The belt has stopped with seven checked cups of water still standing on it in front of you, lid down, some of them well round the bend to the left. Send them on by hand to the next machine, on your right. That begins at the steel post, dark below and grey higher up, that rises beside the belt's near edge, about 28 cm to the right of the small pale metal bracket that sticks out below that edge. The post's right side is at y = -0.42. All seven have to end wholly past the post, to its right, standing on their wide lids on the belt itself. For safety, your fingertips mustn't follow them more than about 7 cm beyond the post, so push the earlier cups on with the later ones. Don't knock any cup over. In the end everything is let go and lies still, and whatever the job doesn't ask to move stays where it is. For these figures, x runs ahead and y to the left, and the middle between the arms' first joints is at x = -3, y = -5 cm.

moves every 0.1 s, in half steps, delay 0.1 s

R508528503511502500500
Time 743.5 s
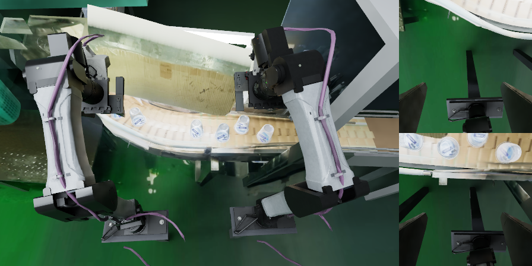C561 R540629346497587548600501506087 L432633343501590543600498502087

R517556508521504498500
R518542497516504497500
R526534495523508497500
R528540510533510497500
R534560507535512496494
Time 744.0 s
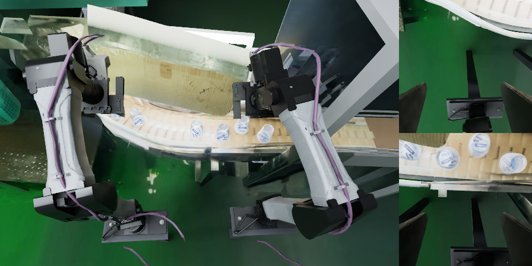C561 R540642349496580560600502505087 L432633343501590543600498502087

R537566506533514495494
R537566506533516495494
R536566508533516495500
R536566508534516492500
R534566509532514493500
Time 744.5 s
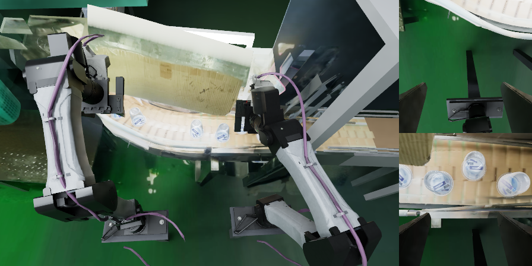C561 R543659352499564577600502499079 L432633343501590543600498502087

R529540503521512493500
R525534502521510493500
R523524512526510495500
R521530508524510494500
R519518503513508495500
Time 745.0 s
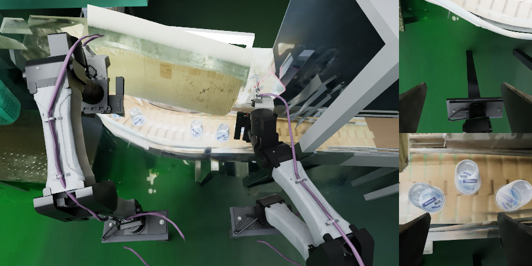C561 R546671353504551586600502495079 L432633343501590543600498502087

R517512504513508495493
R514504507516508496493
R515508504516508496500
R515506504514506496500
R513504505514506496500
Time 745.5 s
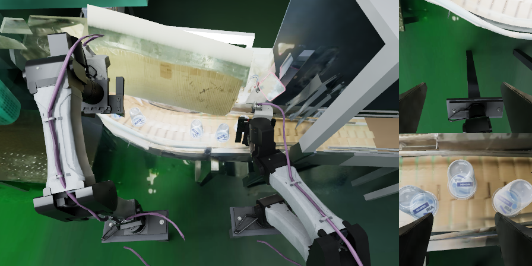C561 R548675354506544589600501493073 L432633343501590543600498502087

R513502505512506497500
R513504505511506495500
R510502504509506496500
R512502502505506496500
R510498502503506497500
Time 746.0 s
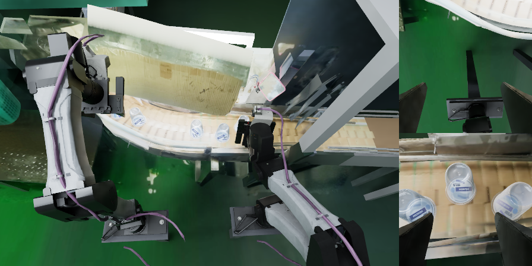C561 R548677355507541591600501492073 L432633343501590543600498502087

R508492503506504498500
R508492503506504498500
R507492501504504498500
R505492502
R503492503
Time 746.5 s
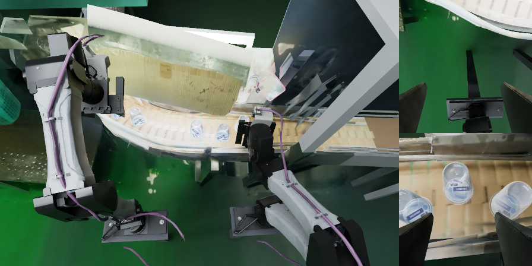C561 R549677355509540591600500490073 L432633343501590543600498502087

R501492502
R501494502
R499494503
R498494501
R498494501
R499494503
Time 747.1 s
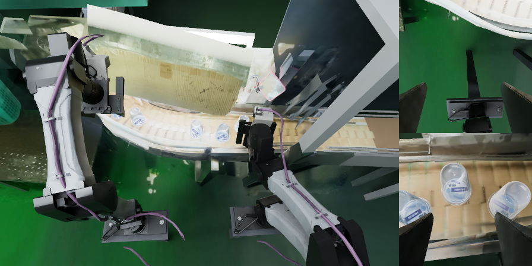C561 R549677355510539591599500489073 L432634343501590543600498502087

R499496503
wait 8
R490506528498500501500
R483516557495500504500
R485518547493500503500
R488538538491498504494
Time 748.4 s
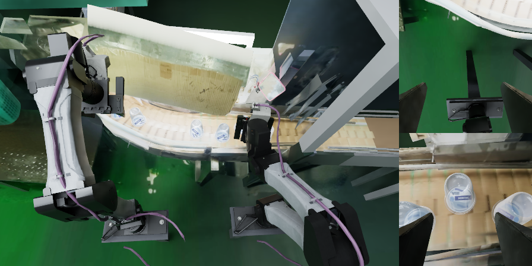C561 R547679362509541591600500490071 L432634343501590543600498502087

R490546543492500506494
R490556543487500505500
R498556536488500503500
R501544532493500505500
R504538529
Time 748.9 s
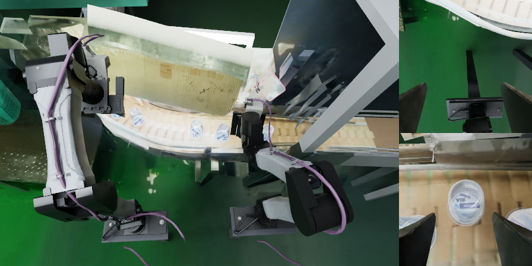C561 R546688370509545589600500490067 L432634343501590543600498502087

R505534522
R503528518496500502500
R503520512
R504518509
R505516511496500500500
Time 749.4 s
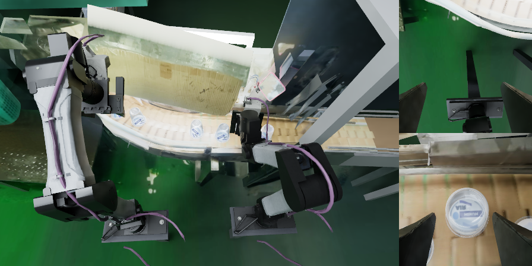C561 R546692373508546589600500490067 L432634343501590543600498502087

R505518513
R506518515
R507520512
R506516508
R504512505
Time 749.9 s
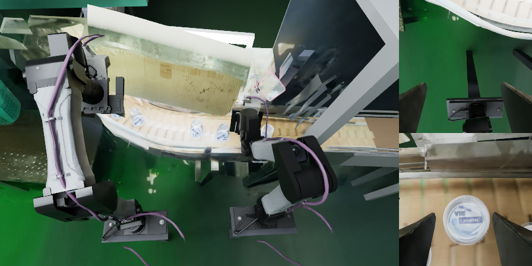C561 R546694376509547588600500490067 L432634343501590543600498502087

R503508503
R505508502
R504508500
R504508500
R502506499
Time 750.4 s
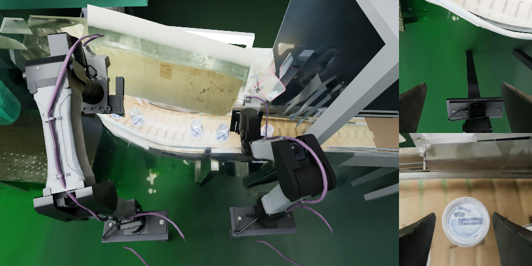C561 R547695376509547588600500490067 L432634343501590543600498502087

R502504499
hold
hold
hold
hold
R500496500497500499470 L502500499500502500500
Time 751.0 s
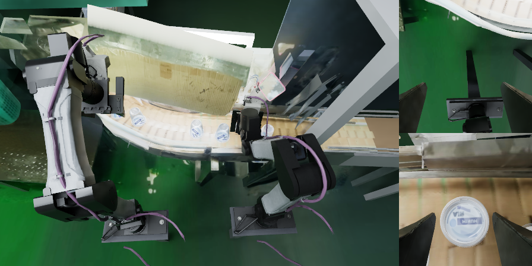C561 R547695376509548588600500490060 L432634343501590543600498502087

R500492500498500501470 L503500501501504502500
R519496479497508499483
R538504458495516498485
R564504447495530498485
R585504444497544497485
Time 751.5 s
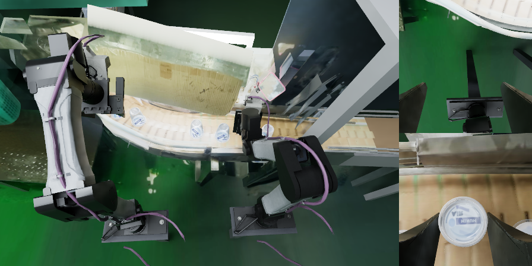C561 R550695373512550586599499487052 L432634343501590543600498502087

R593498454501552497490
R595496462503556497490
R590490472506558498490
R587484480507560497490
R596482474507562495490
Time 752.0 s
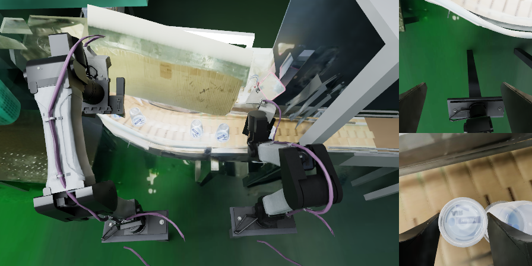C561 R564696369534551579592500460052 L432634343501590543600499501087

R600482470507564495490
R597490457504558494490
R592496441501552493490
R585500433499546492490
R574510434499538492490
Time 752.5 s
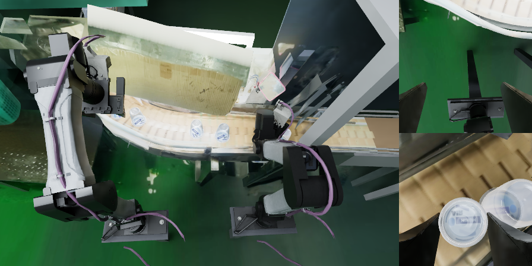C561 R579696364556551565576499435052 L432634343501590543600499501087

R562518437499532494490
R541514448499522494514
R521512452495516493511
R501484461498512494508
R485450474504508494500
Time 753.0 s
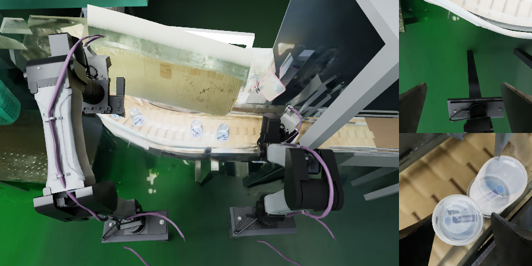C561 R584697358562551560570499428063 L432634343501590543600499501087

R488444483508508494500
R487428486512508493500
R481416482511508495500
R475408482514506496500
R456416493518496497504 L492512506506504499500
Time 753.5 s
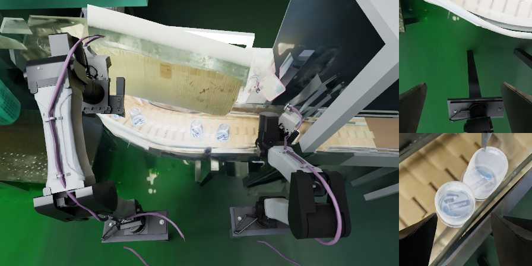C561 R580686354563551558570495429063 L432634343501590543600499501087

R436436497516486497500 L482526514513506499500
R430454495512482497500 L479532513512510497500
R429476491509480496500 L473540518516512496500
R425492488509476496500 L471544530520518496500
R430506484507476495500 L477544527519520494500
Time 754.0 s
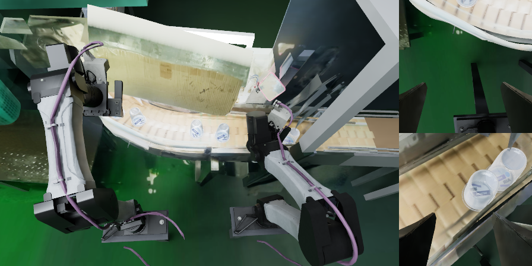C561 R564678354552547571581498442066 L427641349502584554600500496087

R432512483504478494500 L479544528518524492494
R429510487504480494500 L480544530523524492494
R425504493505480496500 L481544532525524492500
R426502495507484495500 L483548531521524489500
R423496498509486496500 L482550534521526487500
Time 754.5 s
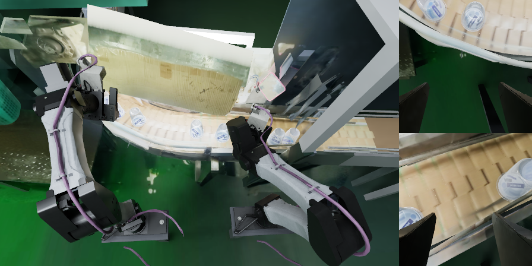C561 R547680353537545581591497460066 L421651356510574566599500485082

R421486503513488499500 L481556536521526487500
R420480506513490501500 L481564536520526485500
R417480505513490501500 L483568536518526481500
R418482502512492502500 L484560533518526481500
R420486501512492502505 L484556535521526482494
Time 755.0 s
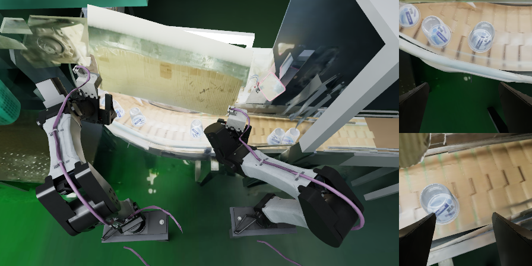C561 R529680354526542587596496473066 L414661364522562576596500472082

R420486501513494501505 L483556536523526482494
R424488500512494502500 L485556532520526481500
R425488502512496502500 L485554530520526481500
R432486503512498502500 L487544530520524481500
R440488502512498502500 L488536527519522483500
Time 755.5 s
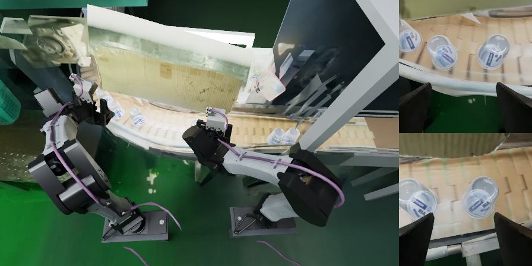C561 R510679355518539590598497481071 L408671373536546581591500459076

R452488501510498502500 L492530521516518482500
R471488499510500502500 L497518512512514486500
R476490499507502501500 L497514508508512488500
R476490499506502499500 L493512509509510490500
R475492498506502499500 L488514512509508490500
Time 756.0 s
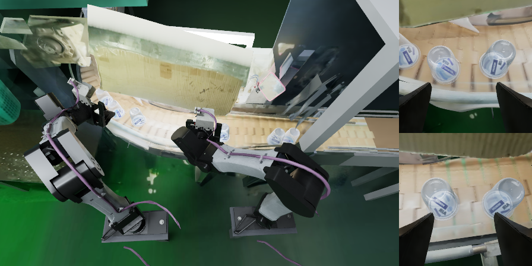C561 R504679356516538591599498483071 L408674376544539581588499453076

R481494495506502499500 L488512512507508491500
R482494494506502499500 L489510509505508491500
R483494496506502499500 L486506513508506492500
R481492497506502499500 L483502516508506494500
R483492496506502499500 L482498514508506494500
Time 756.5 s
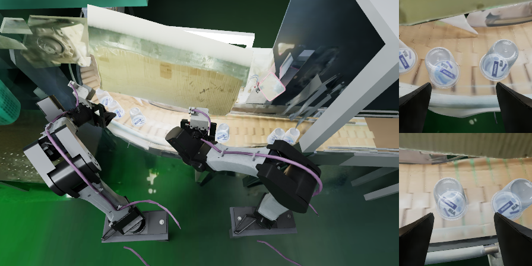C561 R500679356515537592599498485071 L408677377547536581587498450076

R489492494507502501500 L485498511507504495500
R495492493504502500500 L484494509507502497500
R498492494 L483492507505502496500
R498492494 L486496504
R498494494 L486496504
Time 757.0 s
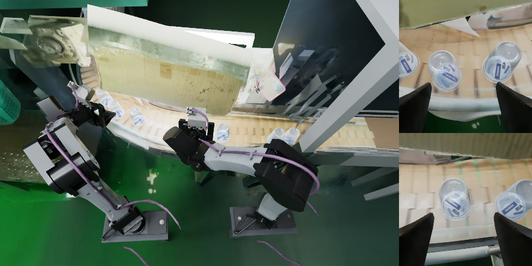C561 R499679356514537592599498485071 L407677378549534581586498449076

R500494496 L491498504
R501496497 L494498502
L499498503
hold
hold
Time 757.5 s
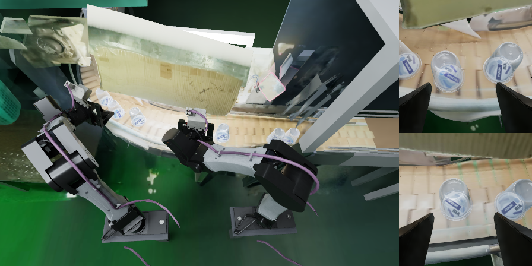C561 R499678356516535592599498484071 L406677379550532581586497448076

hold
hold
R488528503494500501500 L492522521497496503500
R477556508486502502500 L480542541496492506500
R477564508484502503500 L481548543494492507500
R489564520489500505500 L496554541493492503500
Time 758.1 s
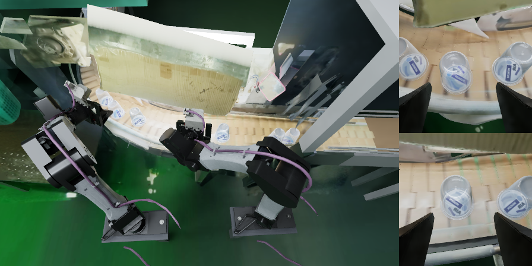C561 R497684357518539590598495483071 L402681382547533582587499450076

R500554530494500507500 L507546543494494502500
R509554531494500502500 L513542540494494501500
R524558527491500493500 L514538533493494499500
R525554518490498491500 L509530527496494500500
R522544517490496491500 L508522525496494500500
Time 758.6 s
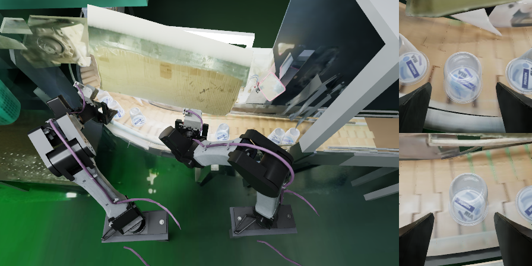C561 R494691363516539590598501482071 L403689389546534582588498452076

R520536516492496492500 L509518522496494500500
R517530514492496492500 L511514521
R516528513493496494500 L510514519
R513526516493496494500 L509514520
R512522517494496496500 L509514520
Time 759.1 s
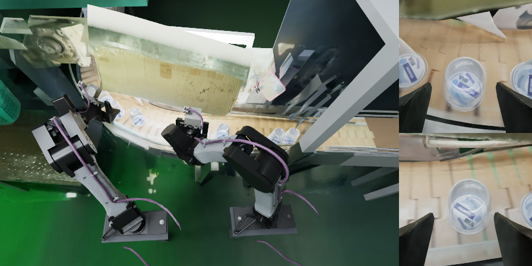C561 R495693366516540590598501482071 L404692392545535582588497453076

R511522515494498496500 L510512519
R507516512 L508508514
R507512510 L507504510
R507508510 L506502508
R507506510 L506502508
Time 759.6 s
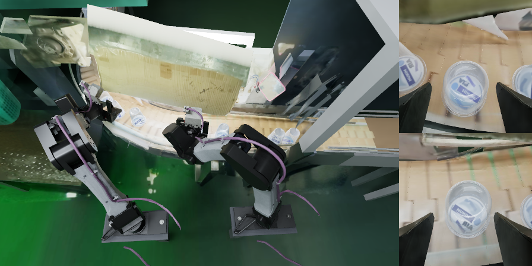C561 R495695367516541590598499483071 L405693393545535582588497453076

R506508508 L506502508
R506506508 L505502507
R505506507 L502502504
R502506504
R500504500
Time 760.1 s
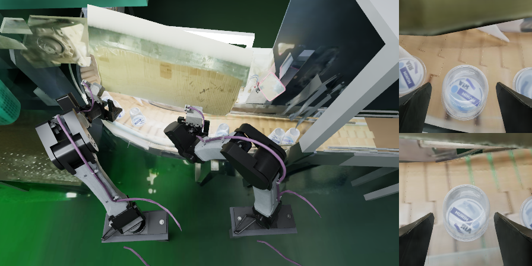C561 R496695368516541590599499483071 L406693394544536582589497454076

hold
hold
hold
R501494502503500501465 L502496499500500500460
R499486503503500501465 L502492499500500500460
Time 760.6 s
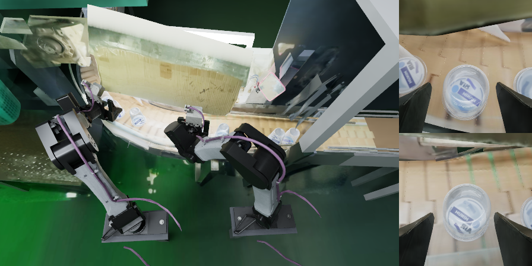C561 R496695368515542590599499483056 L406694394543536582589497454058

R529490501499506498481 L527494491499500498478
R559490501500514496486 L551494483497500497486
R587490504500522496486 L579496475497500497486
R605492501500526496486 L598496469494500496486
R601492498501526497490 L594496471494498496490
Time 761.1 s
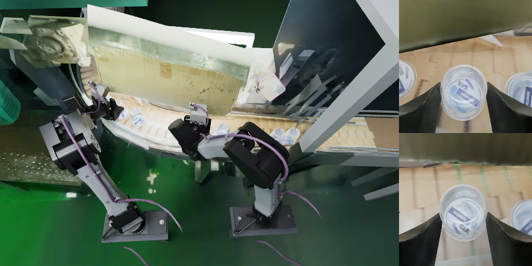C561 R504695370522542588597498477051 L414693394544536583589499454051

R600492486504524498490 L589498464494498496490
R600492475504522498490 L584498458494498496490
R600492468504520498490 L584498453494502496490
R603492465503522497490 L588498452496502495490
R603492461503524497490 L587498450
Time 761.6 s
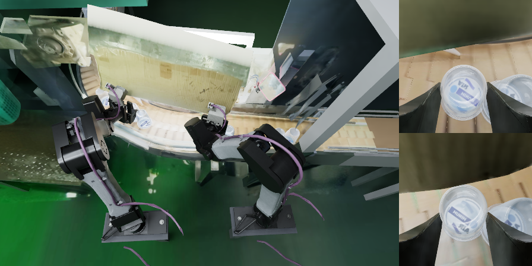C561 R521695368532543585594498466051 L431693389544536582588499453051

R602494459503526497490 L587500448496496495490
R605494460503530497490 L585500444494492496490
R606494459503536497490 L584500442494488496490
R605494460505538496490 L576500444495484498490
R606494468505530496490 L573500447495484498490
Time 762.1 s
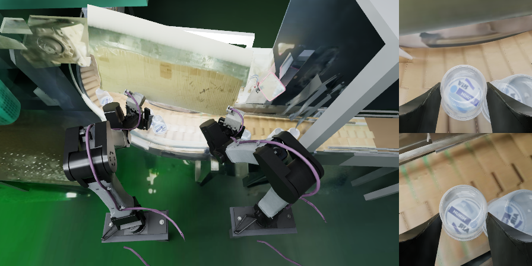C561 R539695362546544577586499449051 L451694381542537583589499455051

R608494478507522497490 L569500449495484498490
R602494480503514497490 L565500453497484497490
R598496480497506493490 L565500455497486499490
R592496482497502493490 L566502457497486499490
R589498484497500493490 L563500460497488499490
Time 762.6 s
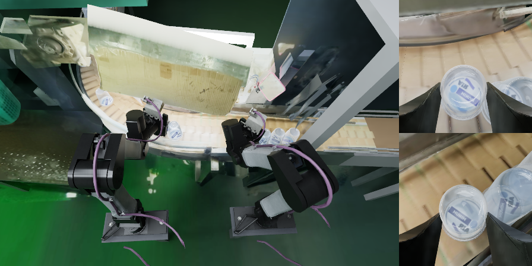C561 R556695362552542575581504442051 L466694375538537584591499459051

R595500473493508490490 L564500466497486499490
R600502464490514487490 L564500471497484499490
R594502460490516487490 L556500474499484498490
R586510457490520487490 L548500484502482499490
R576520454491520489490 L540502496502482499490
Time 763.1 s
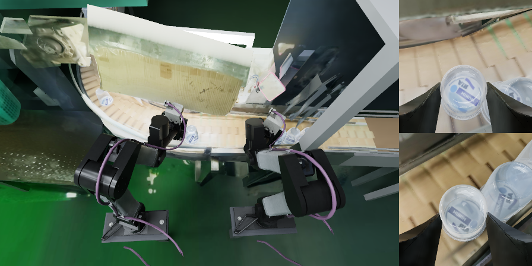C561 R572695360556543570577503436051 L484693370537538585592499461051

R548516460493514490514 L514510492500484500534
R526512463492508491512 L491512484498488501534
R502482469495506493509 L480498469496492502524
R489452479502504495500 L473488453494494502500
R488442488509506496500 L474480455496494502500
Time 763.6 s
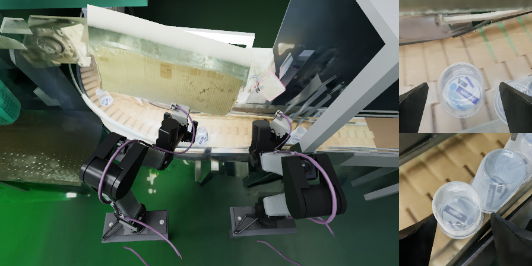C561 R576695355560545566575497434063 L486695367532540586594500466084

R482414488514506498500 L464444457
R472398475513506499500 L451428451
R449400483518498501504 L430434458502504499500
R431414497523492503500 L417450474507512495500
R433442496517488504500 L422490475500518500500
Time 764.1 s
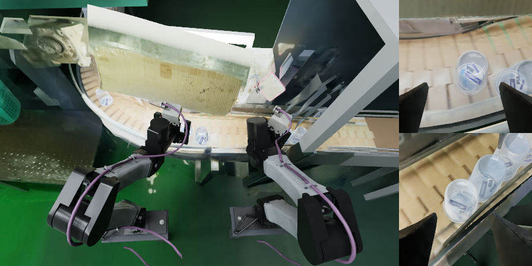C561 R568681352558542570578496437066 L475680363530536588595498469084

R430466495512486502500 L433506474499528503500
R424476500510484502500 L436496484503532501500
R422486501507482501500 L437488490504534500500
R420490501507484501500 L442488492506534499500
R419492498507484501500 L441482499509536501500
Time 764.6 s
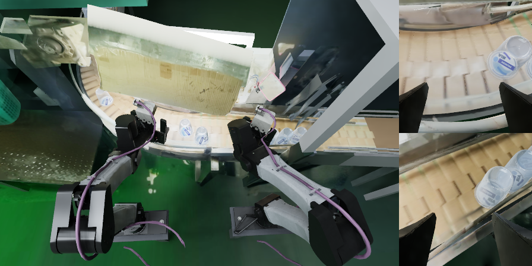C561 R552678352546542578587497451066 L457680362538538584592496460084

R421490499507484501500 L442488501507534501500
R421488499507486501500 L439488504509532501495
R419490500507488501500 L439484511512530502495
R421490499508488503500 L437484511512528502500
R421490499508490503500 L435482515513526501500
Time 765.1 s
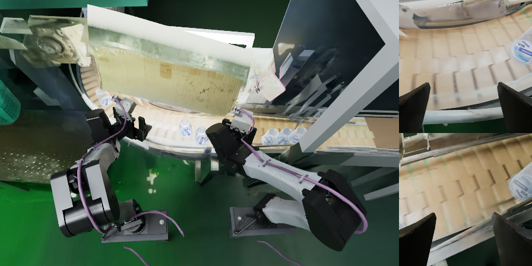C561 R534679352534541585593497464066 L441681365549538578586493450079

R421488499508492503500 L432482518514524503500
R421488499508492503500 L432482520514522503500
R421488499508494503500 L430482523515520504500
R421490499508496503500 L427480527517516504500
R422490501508496503500 L427480527517514504500
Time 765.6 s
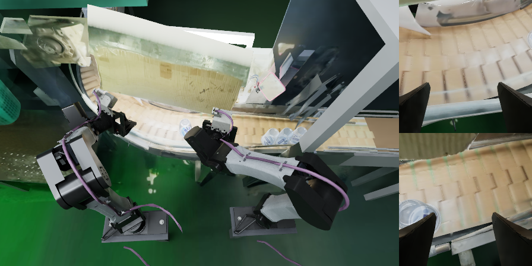C561 R517679353526541587596497473066 L425680371556537574582491443079

R424488500508496503505 L427482527514514503500
R428488500508496503505 L424484530515512504500
R430488499508496503500 L423484533518510506500
R436490499507498501500 L423484535517510504495
R440490497507498501500 L423484535514508503495
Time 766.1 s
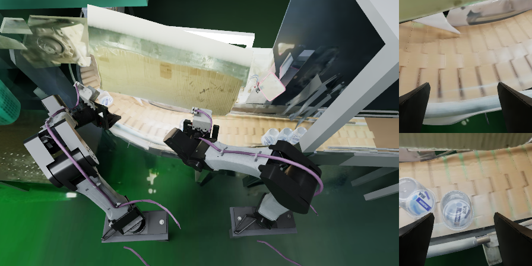C561 R501678354522540589597497478071 L410680378560536572579491439077

R443490498508498503500 L424484537514508503500
R448488496507498501500 L424484537514506503500
R453490496507498501500 L423486539514506503500
R456490495507500501500 L428488535514504503500
R466494497 L438490533512504503500
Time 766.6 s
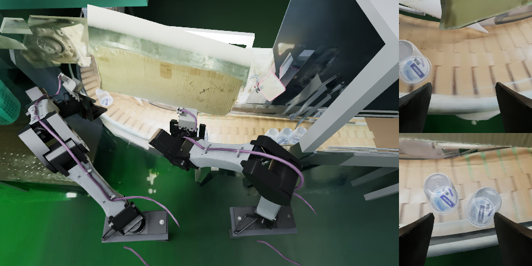C561 R490678354519539590598498481071 L395680387561535571577493437075

R473494498 L453490527512504502500
R480494498504502500500 L462488523512504502500
R483494496 L468490518509504501500
R487494495 L473490509508502499500
R489494494 L477494508508502499500
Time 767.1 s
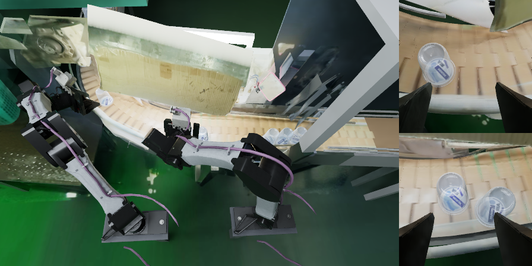C561 R487679355519539590598498480071 L388679394562534570576496435075

R491496495 L480494504506502498500
R490496496 L481494506506502498500
R491496495 L481494506506502498500
R490496496 L481494506506502498500
R490494496 L483496505506502498500
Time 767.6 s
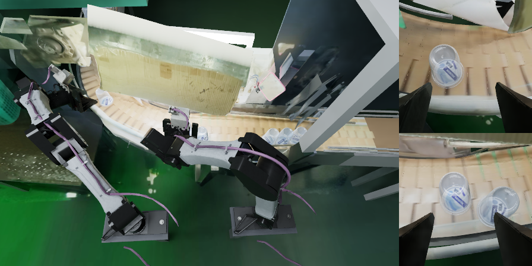C561 R486679356519540590598498480071 L385679397563535569575496434075

R491494495 L487496499507500497500
R493492494 L491496495506500498500
R495492493 L494496492505500496500
R495492493 L496496491504500494500
R495492493 L496496491504500494500
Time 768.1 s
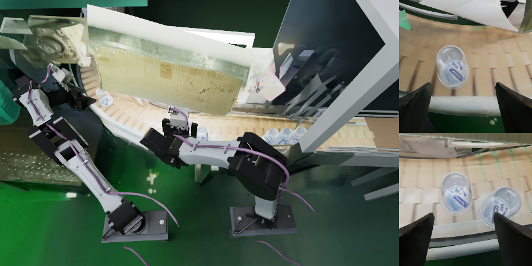C561 R485679356519539590598498480071 L384679397563534570575498434075

R496494495 L498498490
R498496496 L499500492
L502502495
L504498498
hold
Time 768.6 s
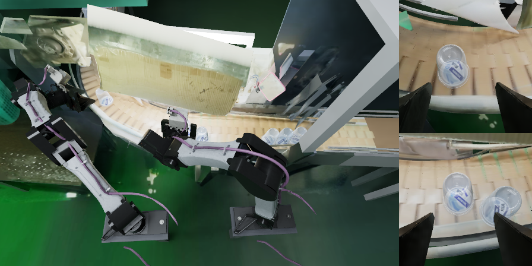C561 R485678355519537591598499480071 L383679396563531571575497434075

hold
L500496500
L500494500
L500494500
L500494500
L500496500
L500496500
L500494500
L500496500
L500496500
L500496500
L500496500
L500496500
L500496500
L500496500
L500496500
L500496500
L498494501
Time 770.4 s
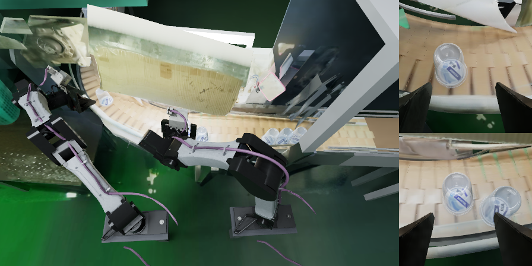C561 R485678355520537591598498480071 L384680396564532570575496434075

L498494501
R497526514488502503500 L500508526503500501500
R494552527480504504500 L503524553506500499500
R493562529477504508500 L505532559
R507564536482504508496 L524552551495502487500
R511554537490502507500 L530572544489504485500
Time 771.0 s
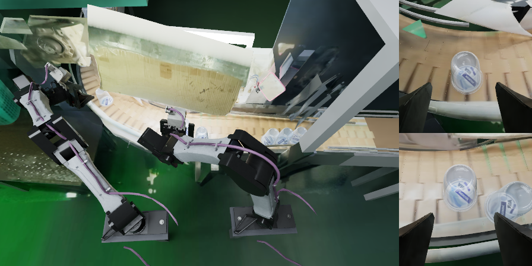C561 R482687359520546587598499479069 L382678404562529573575505434075

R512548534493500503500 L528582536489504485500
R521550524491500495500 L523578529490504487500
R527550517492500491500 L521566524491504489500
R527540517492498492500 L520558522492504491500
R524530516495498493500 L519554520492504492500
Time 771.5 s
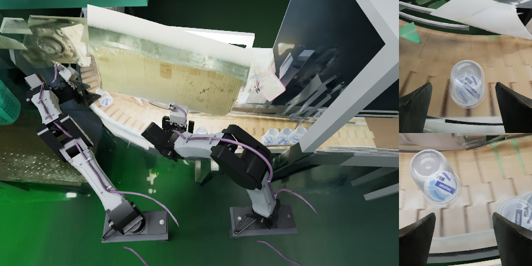C561 R482692364518547587598501479067 L385685408564529571574503433075

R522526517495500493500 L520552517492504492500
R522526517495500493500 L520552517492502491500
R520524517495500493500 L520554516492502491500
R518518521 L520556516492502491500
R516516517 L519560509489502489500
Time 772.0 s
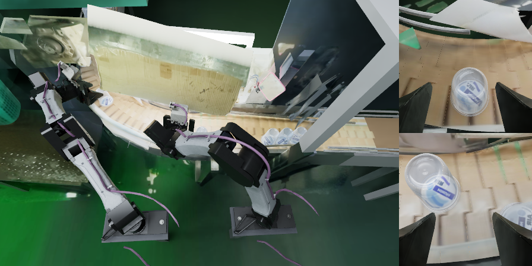C561 R482694367519547586598500479067 L386685411564528571573504432075

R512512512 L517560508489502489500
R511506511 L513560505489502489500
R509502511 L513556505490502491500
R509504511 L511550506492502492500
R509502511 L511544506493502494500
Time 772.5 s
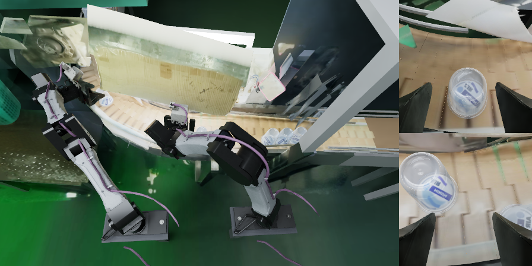C561 R483695368519547586598498480067 L387687411565529570573501432075

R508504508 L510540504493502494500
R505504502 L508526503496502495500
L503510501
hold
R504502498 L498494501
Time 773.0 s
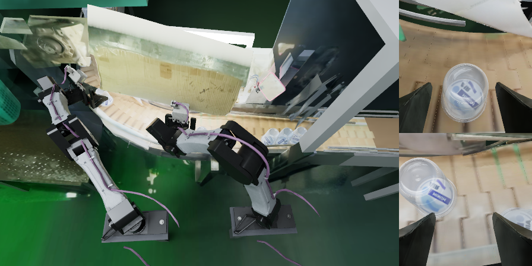C561 R484695369519548586598498479067 L389693412567529569572497431075

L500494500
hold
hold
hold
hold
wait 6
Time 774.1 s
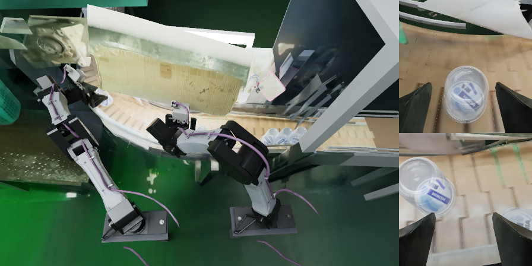C561 R484695369519548586598498479067 L389692412567529569572497431075

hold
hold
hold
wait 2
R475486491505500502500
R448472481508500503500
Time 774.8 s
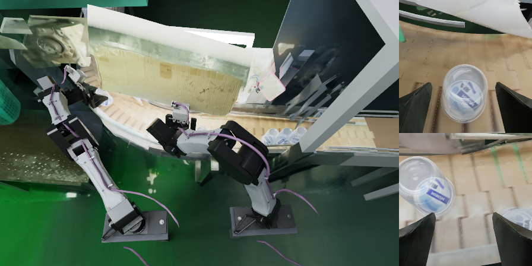C561 R484696368519548586598497479067 L389693411567529569572497431075

R448470485510500504500
R432470503514502507500
R438480518515506504500
R454490535514510503505
R472496536512508502505
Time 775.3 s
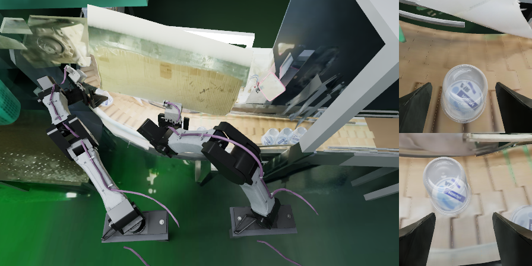C561 R476694370521544587597498477070 L389693411567529569572497431075

R484496535509508501500
R490494533507506501500
R495492535507506501500
R498494531507504501500
R497494528
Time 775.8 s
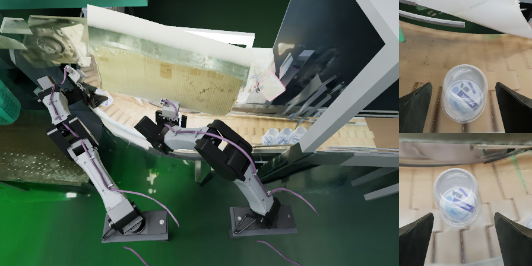C561 R475695375523542588597500475072 L389693411567529569572497431075

R495496524504500498500
R499500522
R497504523
R494500516
R491500510
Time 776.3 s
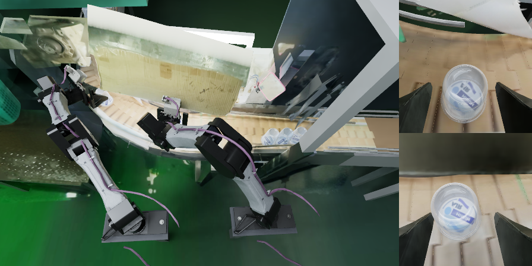C561 R477696377524542588597499474072 L389693411567529569572497431075

R488496507
R488496507
R488498507
R488496507
R488496507
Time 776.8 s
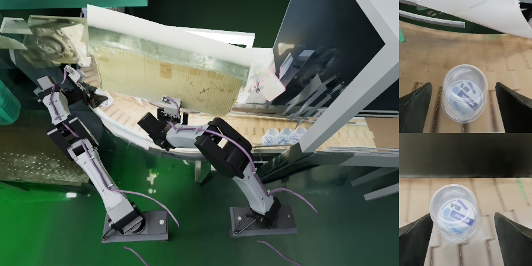C561 R476696378524541588597498474072 L389693411567529569572497431075

R491496504
R494498502
hold
hold
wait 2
R499496498499500498465 L500498500500500500461
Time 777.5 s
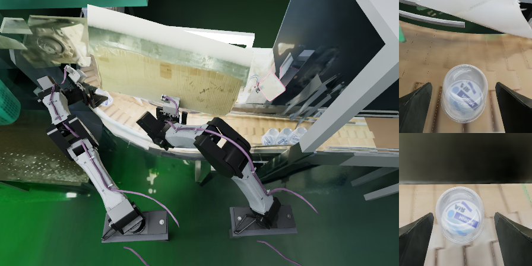C561 R475695379524541588597499475072 L389693411567529569572497431075

R499492498499500498465 L500496500500500500461
R506492478499508498480 L514492483497498499479
R513492460498518496486 L529490466496496500487
R534484447505528502486 L545492448493494499487
R546476444513534510486 L554492444492494497487
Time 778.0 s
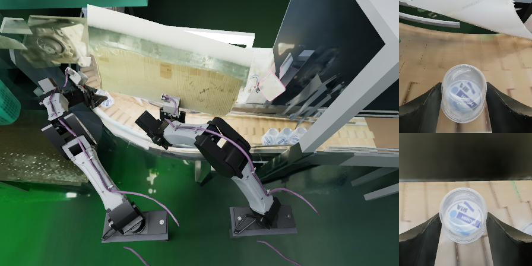C561 R479695374532544584595492469052 L392692407566528570573499432050

R531476461516528513490 L542492460492494497490
R543482473514518512490 L542492465492494497490
R558490478508508509490 L546490465495494498490
R579494471505504502490 L554492458494494496490
R583496469500494496490 L564492456494494496490
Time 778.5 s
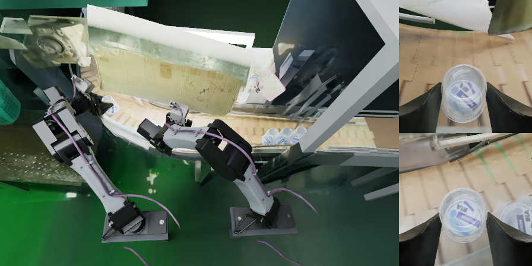C561 R487695368538542583591500458052 L401692398563529572575498434050

R579498477497488493490 L569494453494492496490
R579502477492484486490 L569494453492492497490
R578504478488480483490 L570494455491490495490
R575504477489476485490 L570494455494488496490
R575506477488476483490 L568494456491488495490
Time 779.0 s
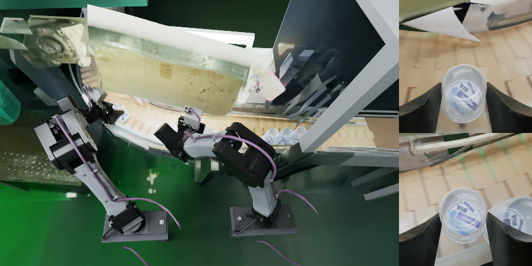C561 R498695366526540588595506469052 L417692387560528575578499438050

R585506475490478482490 L572496459491486495490
R590506472490482482490 L569494464494484496490
R592508472491486484490 L566494465494482496490
R597508472492500486490 L567496467491480495490
R599506471493512488490 L565496470492478497490
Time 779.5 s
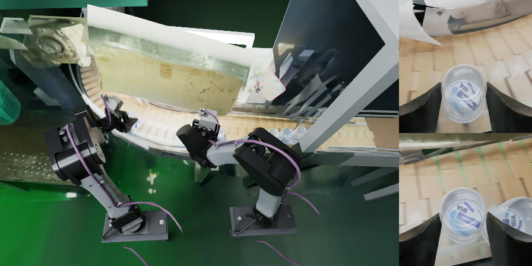C561 R510695364521541589597502476052 L432692378556529578582499442050

R599506471493520490490 L561498474494478496490
R603504471496526491490 L560496479495476498490
R607504472499532494490 L559496481495474498490
R607504472499534494490 L556496483496474500490
R609504471499536494490 L555496485497472499490
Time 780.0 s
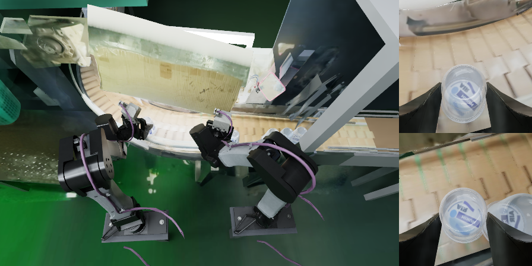C561 R527695362535543583592499462052 L451692370549530582586498449050

R611502470501538493490 L554498488498470501490
R607502470501536493490 L549498492498470501490
R608502473501530493490 L549498497498470501490
R607504476500524496490 L549498499498468501490
R599504477500518496490 L547498497498468501490
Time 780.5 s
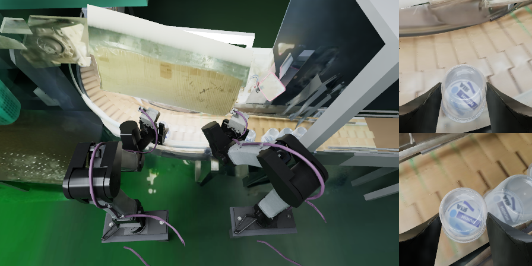C561 R542695361549542576584501446052 L466693366543531585589499455050

R590506477497510493490 L546492506500468500490
R586506478495504493490 L546488517504468498490
R592506476492502492490 L551484524506468499490
R605508471488506488490 L556486524504468500490
R608510467487508484490 L559488527504468500490
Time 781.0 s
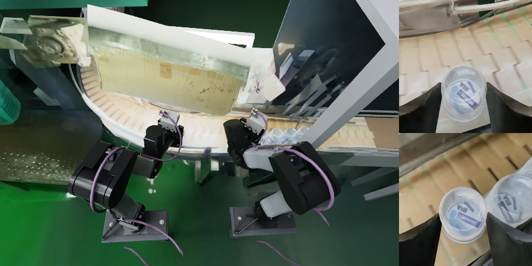C561 R556695362549543576582508443052 L482693364536532587592500462050

R603510467486508482490 L555488527504470498490
R600510460487514484490 L557490526504472498490
R597510452487520484490 L561488526504474498490
R594510449489524485490 L563488525504478500490
R585518444487526486490 L567488524504480500490
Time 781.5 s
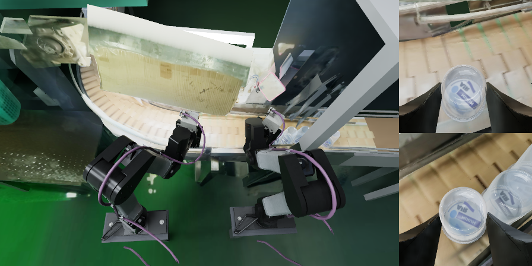C561 R571695362554543572578506438052 L499692364530533589595501468050

R579526440485526485490 L568488523506482498490
R570530440485526485490 L566488522506482498490
R552526443485520485514 L557496521506484498490
R537524443485516485512 L551500522506484498490
R519494448488514488509 L525506513504486498514
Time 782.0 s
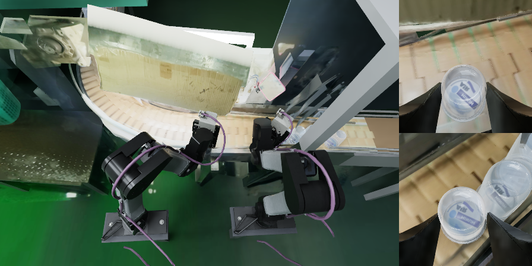C561 R577695360559542569575505434064 L512693365528532591595501470050

R504462457495512489500 L504508505501488502513
R504448468502512490500 L491510504499488503510
R498430475509512492500 L486496493499490503500
R489414474511510495500 L483484481500490504500
R480406478514506498500 L482470473501492502500
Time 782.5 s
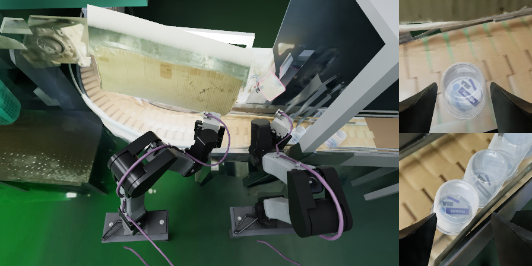C561 R575690352562546564574494433064 L513693363527534590596502471062

R459416489520498500500 L476446473504492498500
R437438494516486502500 L469436472504492498500
R430456493512480502500 L467434473504492500500
R426468495512478502505 L448452481502494499507
R420478497512478502505 L425474488500496500507
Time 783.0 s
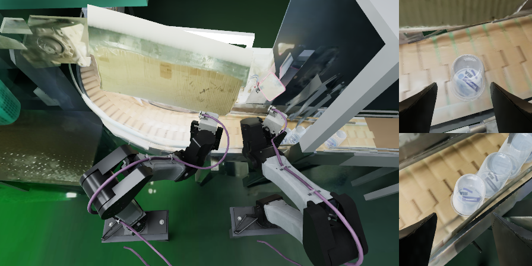C561 R563680351554542573581496442065 L509681356528532591595501470065

R420488495507476501500 L412492492
R420490495507478501500 L406502499497500503500
R420494495504482500500 L410506499497506503500
R419496493504484500500 L414510497498508505500
R418492496507486501500 L420512495496512506505
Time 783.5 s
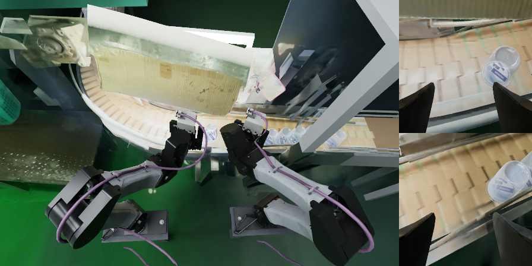C561 R544680351539542582591495459068 L489679355527532591596499472069

R418490496508488503500 L423512494495514504505
R421490494508490503500 L426510495495514504500
R422490496509492505500 L429504497497518503500
R423488498509494505500 L431500501499520503500
R428488498509494505500 L436496503501520502500
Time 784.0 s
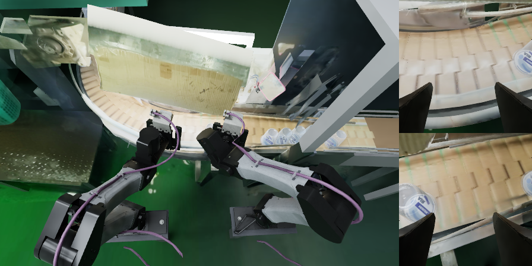C561 R526680350529541586595495470068 L470679356530533590595498469073

R454488498509498505500 L465500500499520503500
R471490497508500503500 L475502498499518503507
R478490499508502503500 L475498502501516502507
R477490497505500502500 L466496506502512504500
R479490496505500502500 L471496508502510504500
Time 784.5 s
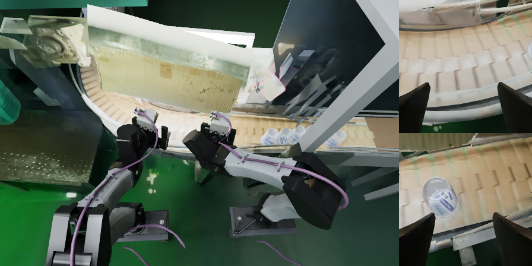C561 R518680351526540588596497473068 L461679356537533587592497462080

R483490496505502502500 L476494510502508504500
R488492497 L479492511502506504500
R490492496505502502500 L479490513
R490490496505500502500 L479488518502504504500
R490490496 L476486519
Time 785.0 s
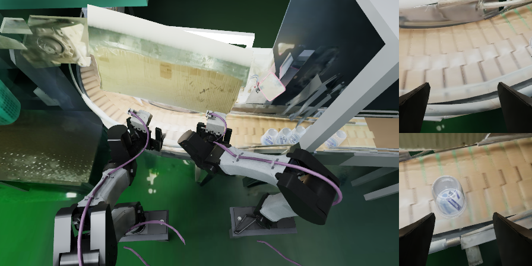C561 R515680351525540588596497474068 L458680355540533585591497458080

R488492497 L474484522
R491492495 L482484519
R496492495 L488484518
R499490494 L490486517
R500490496 L488486518
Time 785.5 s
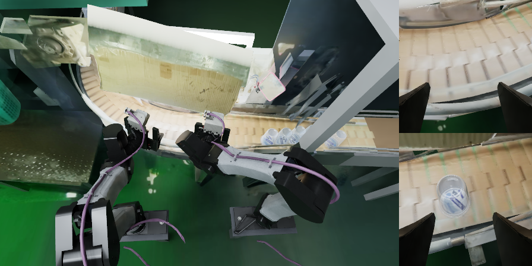C561 R514680351525540588597497474068 L456679355542533584590497456080

R500492496 L486486519
R499492494 L486486519
R500492496 L489490515
R501492497 L492496508
R502494499 L495500504
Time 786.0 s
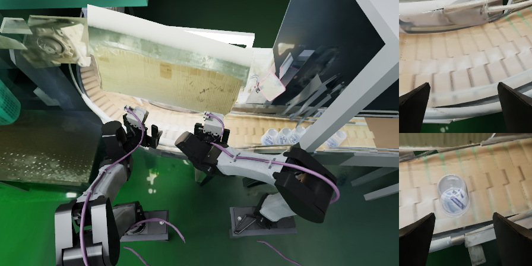C561 R514679351525539589596497473068 L455678357541533585590498457080

R500494500 L496500502
R500496500
R500496500
R500496500
hold
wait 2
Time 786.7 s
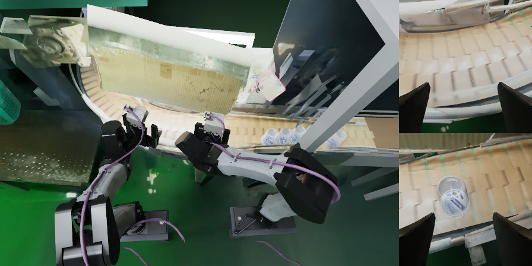C561 R514678351526538589596498473068 L455678357541533585590499457080

hold
hold
R501532502489490500500
R502562504478482500500
R510580498472478497500
R514586512475480491500
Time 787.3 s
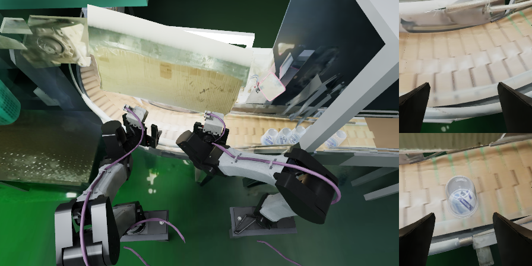C561 R512682352519541589598502478068 L455678357540533585591499458080

R508578523481484491500
R507578525482486488500
R512580519481488486500
R515566509484490487500
R514554507486492488500
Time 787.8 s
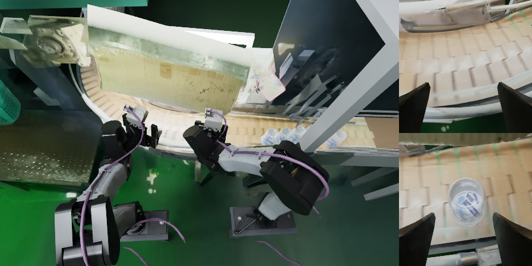C561 R510689359513544589599503484068 L455678357540533585591499458080

R512546508489494489500
R513544510490496491500
R512542512490496491500
R510538513491496493500
R508534514491496493500
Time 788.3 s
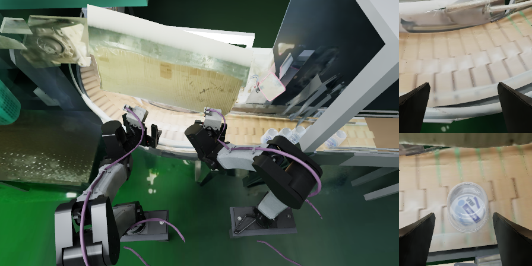C561 R511692362512545588599501486068 L455678357540533585591499458080

R506530515491498495500
R504526514494498496500
R501520513495498498500
R503520507495498498500
R503520507495498498500
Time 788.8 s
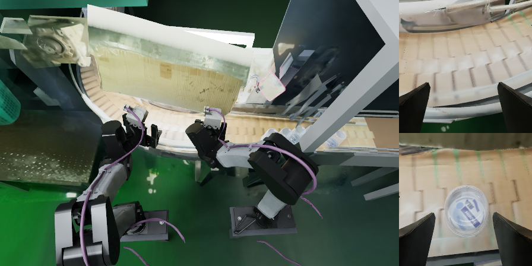C561 R511693363512546588599500486068 L455678357540533585591499458080

R504520505495498498500
R504522505494498496500
R503518503494498496500
R501510502
hold
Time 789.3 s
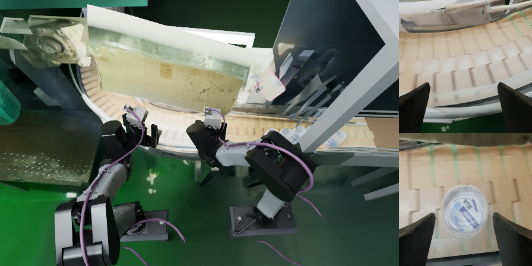C561 R511696363512548587599499487068 L455678357540533585591499458080

hold
hold
hold
hold
R504496505501500502468
R506490508501500502468
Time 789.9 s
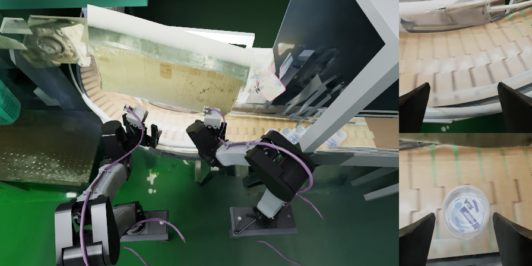C561 R512696363512548587599499487054 L455678357540533585591499458080

R522478506503512503483
R538468501506526504486
R565470494506538504486
R587474489510550504486
R571474494513542505490
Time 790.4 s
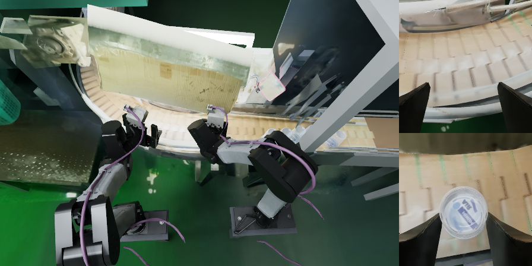C561 R519695363523551583597496475051 L455678357540533585591499458080

R572480491512540503490
R582484484512538502490
R595488477509540501490
R603490476511538500490
R605490475511536500490
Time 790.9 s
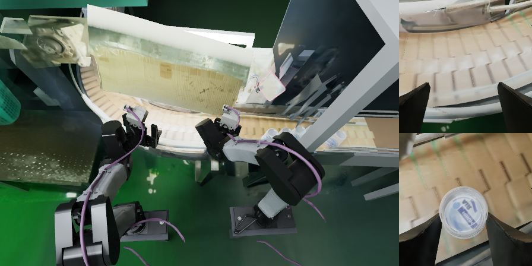C561 R533696361541551576589497455051 L455678357540533585591499458080

R603492476508532499490
R600492479508522499490
R601492481506514498490
R592494481503506497490
R587496480498502494490
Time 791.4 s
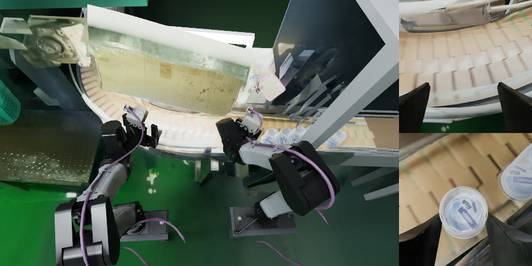C561 R553695359552548571580501441051 L455678357540533585591499458080

R584498484498502494490
R581498485498502494490
R578502484496506495490
R596506476492514491490
R605508471490522487490
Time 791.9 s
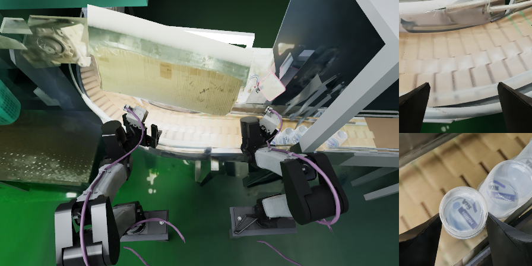C561 R567695360551550570579506439051 L455678357540533585591499458080

R608498473492530486490
R604490479494538485490
R592484487496538486490
R585490485498542486490
R585494479498546486490
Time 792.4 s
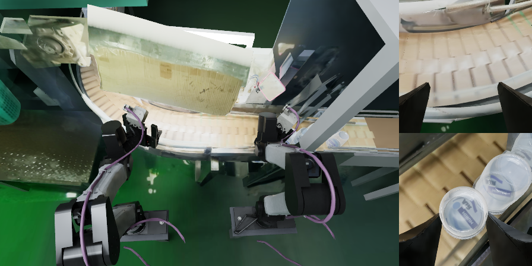C561 R581695361561551561569503428051 L455678357540533585591499458080

R555494476498542486514
R524494475498536486512
R490494467499534487509
R465492465501534491500
R453492481504530498476
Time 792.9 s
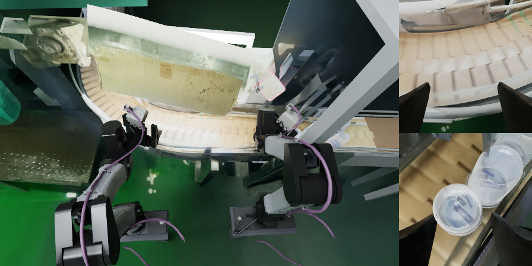C561 R583697357572553545556494418063 L455678357540533585591499458080

R442488507511526506476
R490490517519528503487
R538496512524532496500
R571502498519532488500
R590502488511528485500
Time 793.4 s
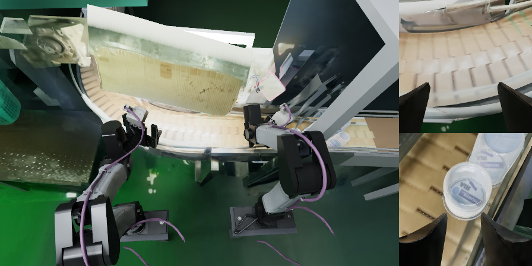C561 R581696359577552537543500410040 L455678357540533585591499458080

R595506477501524482500
R606512459491522480500
R604530438479518481500
R602542422471516484500
R571542422469510487500
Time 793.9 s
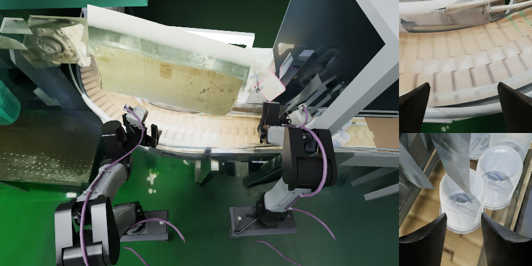C561 R599695363584543534532511406040 L455678357540533585591499458080

R504510442470500491511
R447480462475490491511
R435442475492494491514
R442408492511498489509
R467418490516506491509
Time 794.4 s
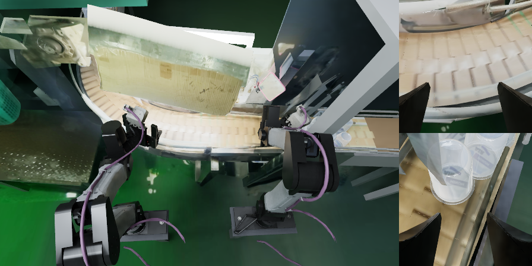C561 R593691355583547530537493407059 L455678357540533585591499458080

R478440490515508494500
R489462494514508496500
R492472501514506496500
R495474504514504496500
R495476504511502495500
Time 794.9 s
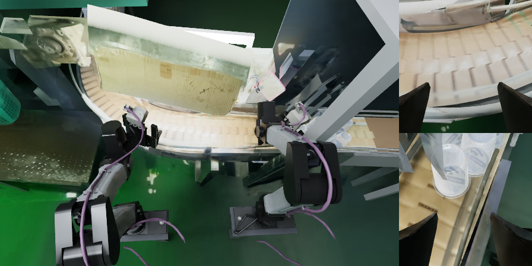C561 R592688354584546528535495406062 L455678357540533585591499458080

R494476502511502495500
R494478502511502495500
R498482501509502496500
R499490498
R499496498
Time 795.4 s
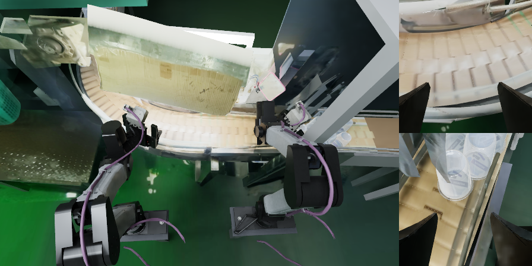C561 R591685354585543530534499406062 L455678357540533585591499458080

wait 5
R499504498
R501504497
R499504498
R501504497
R499504498
R499504498
R501504497
R499504498
R501504497
R499502498
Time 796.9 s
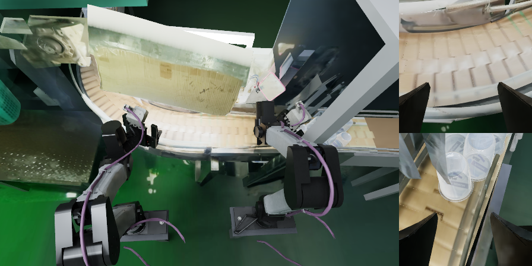C561 R591685354585542530533499406062 L455678357540533585591499458080

hold
hold
hold
hold
hold
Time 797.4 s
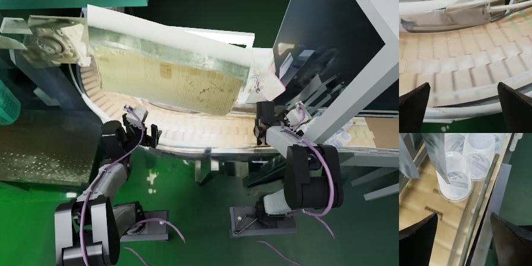C561 R591685354585542530533499406062 L455678357540533585591499458080

hold
hold
hold
hold
hold
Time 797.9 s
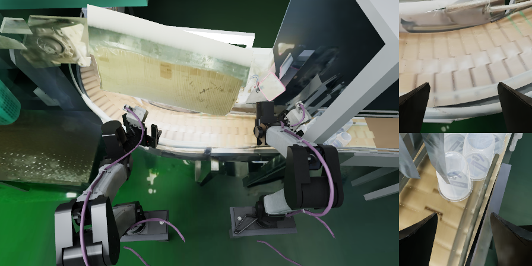C561 R591685354585542530533499406062 L455678357540533585591499458080

done
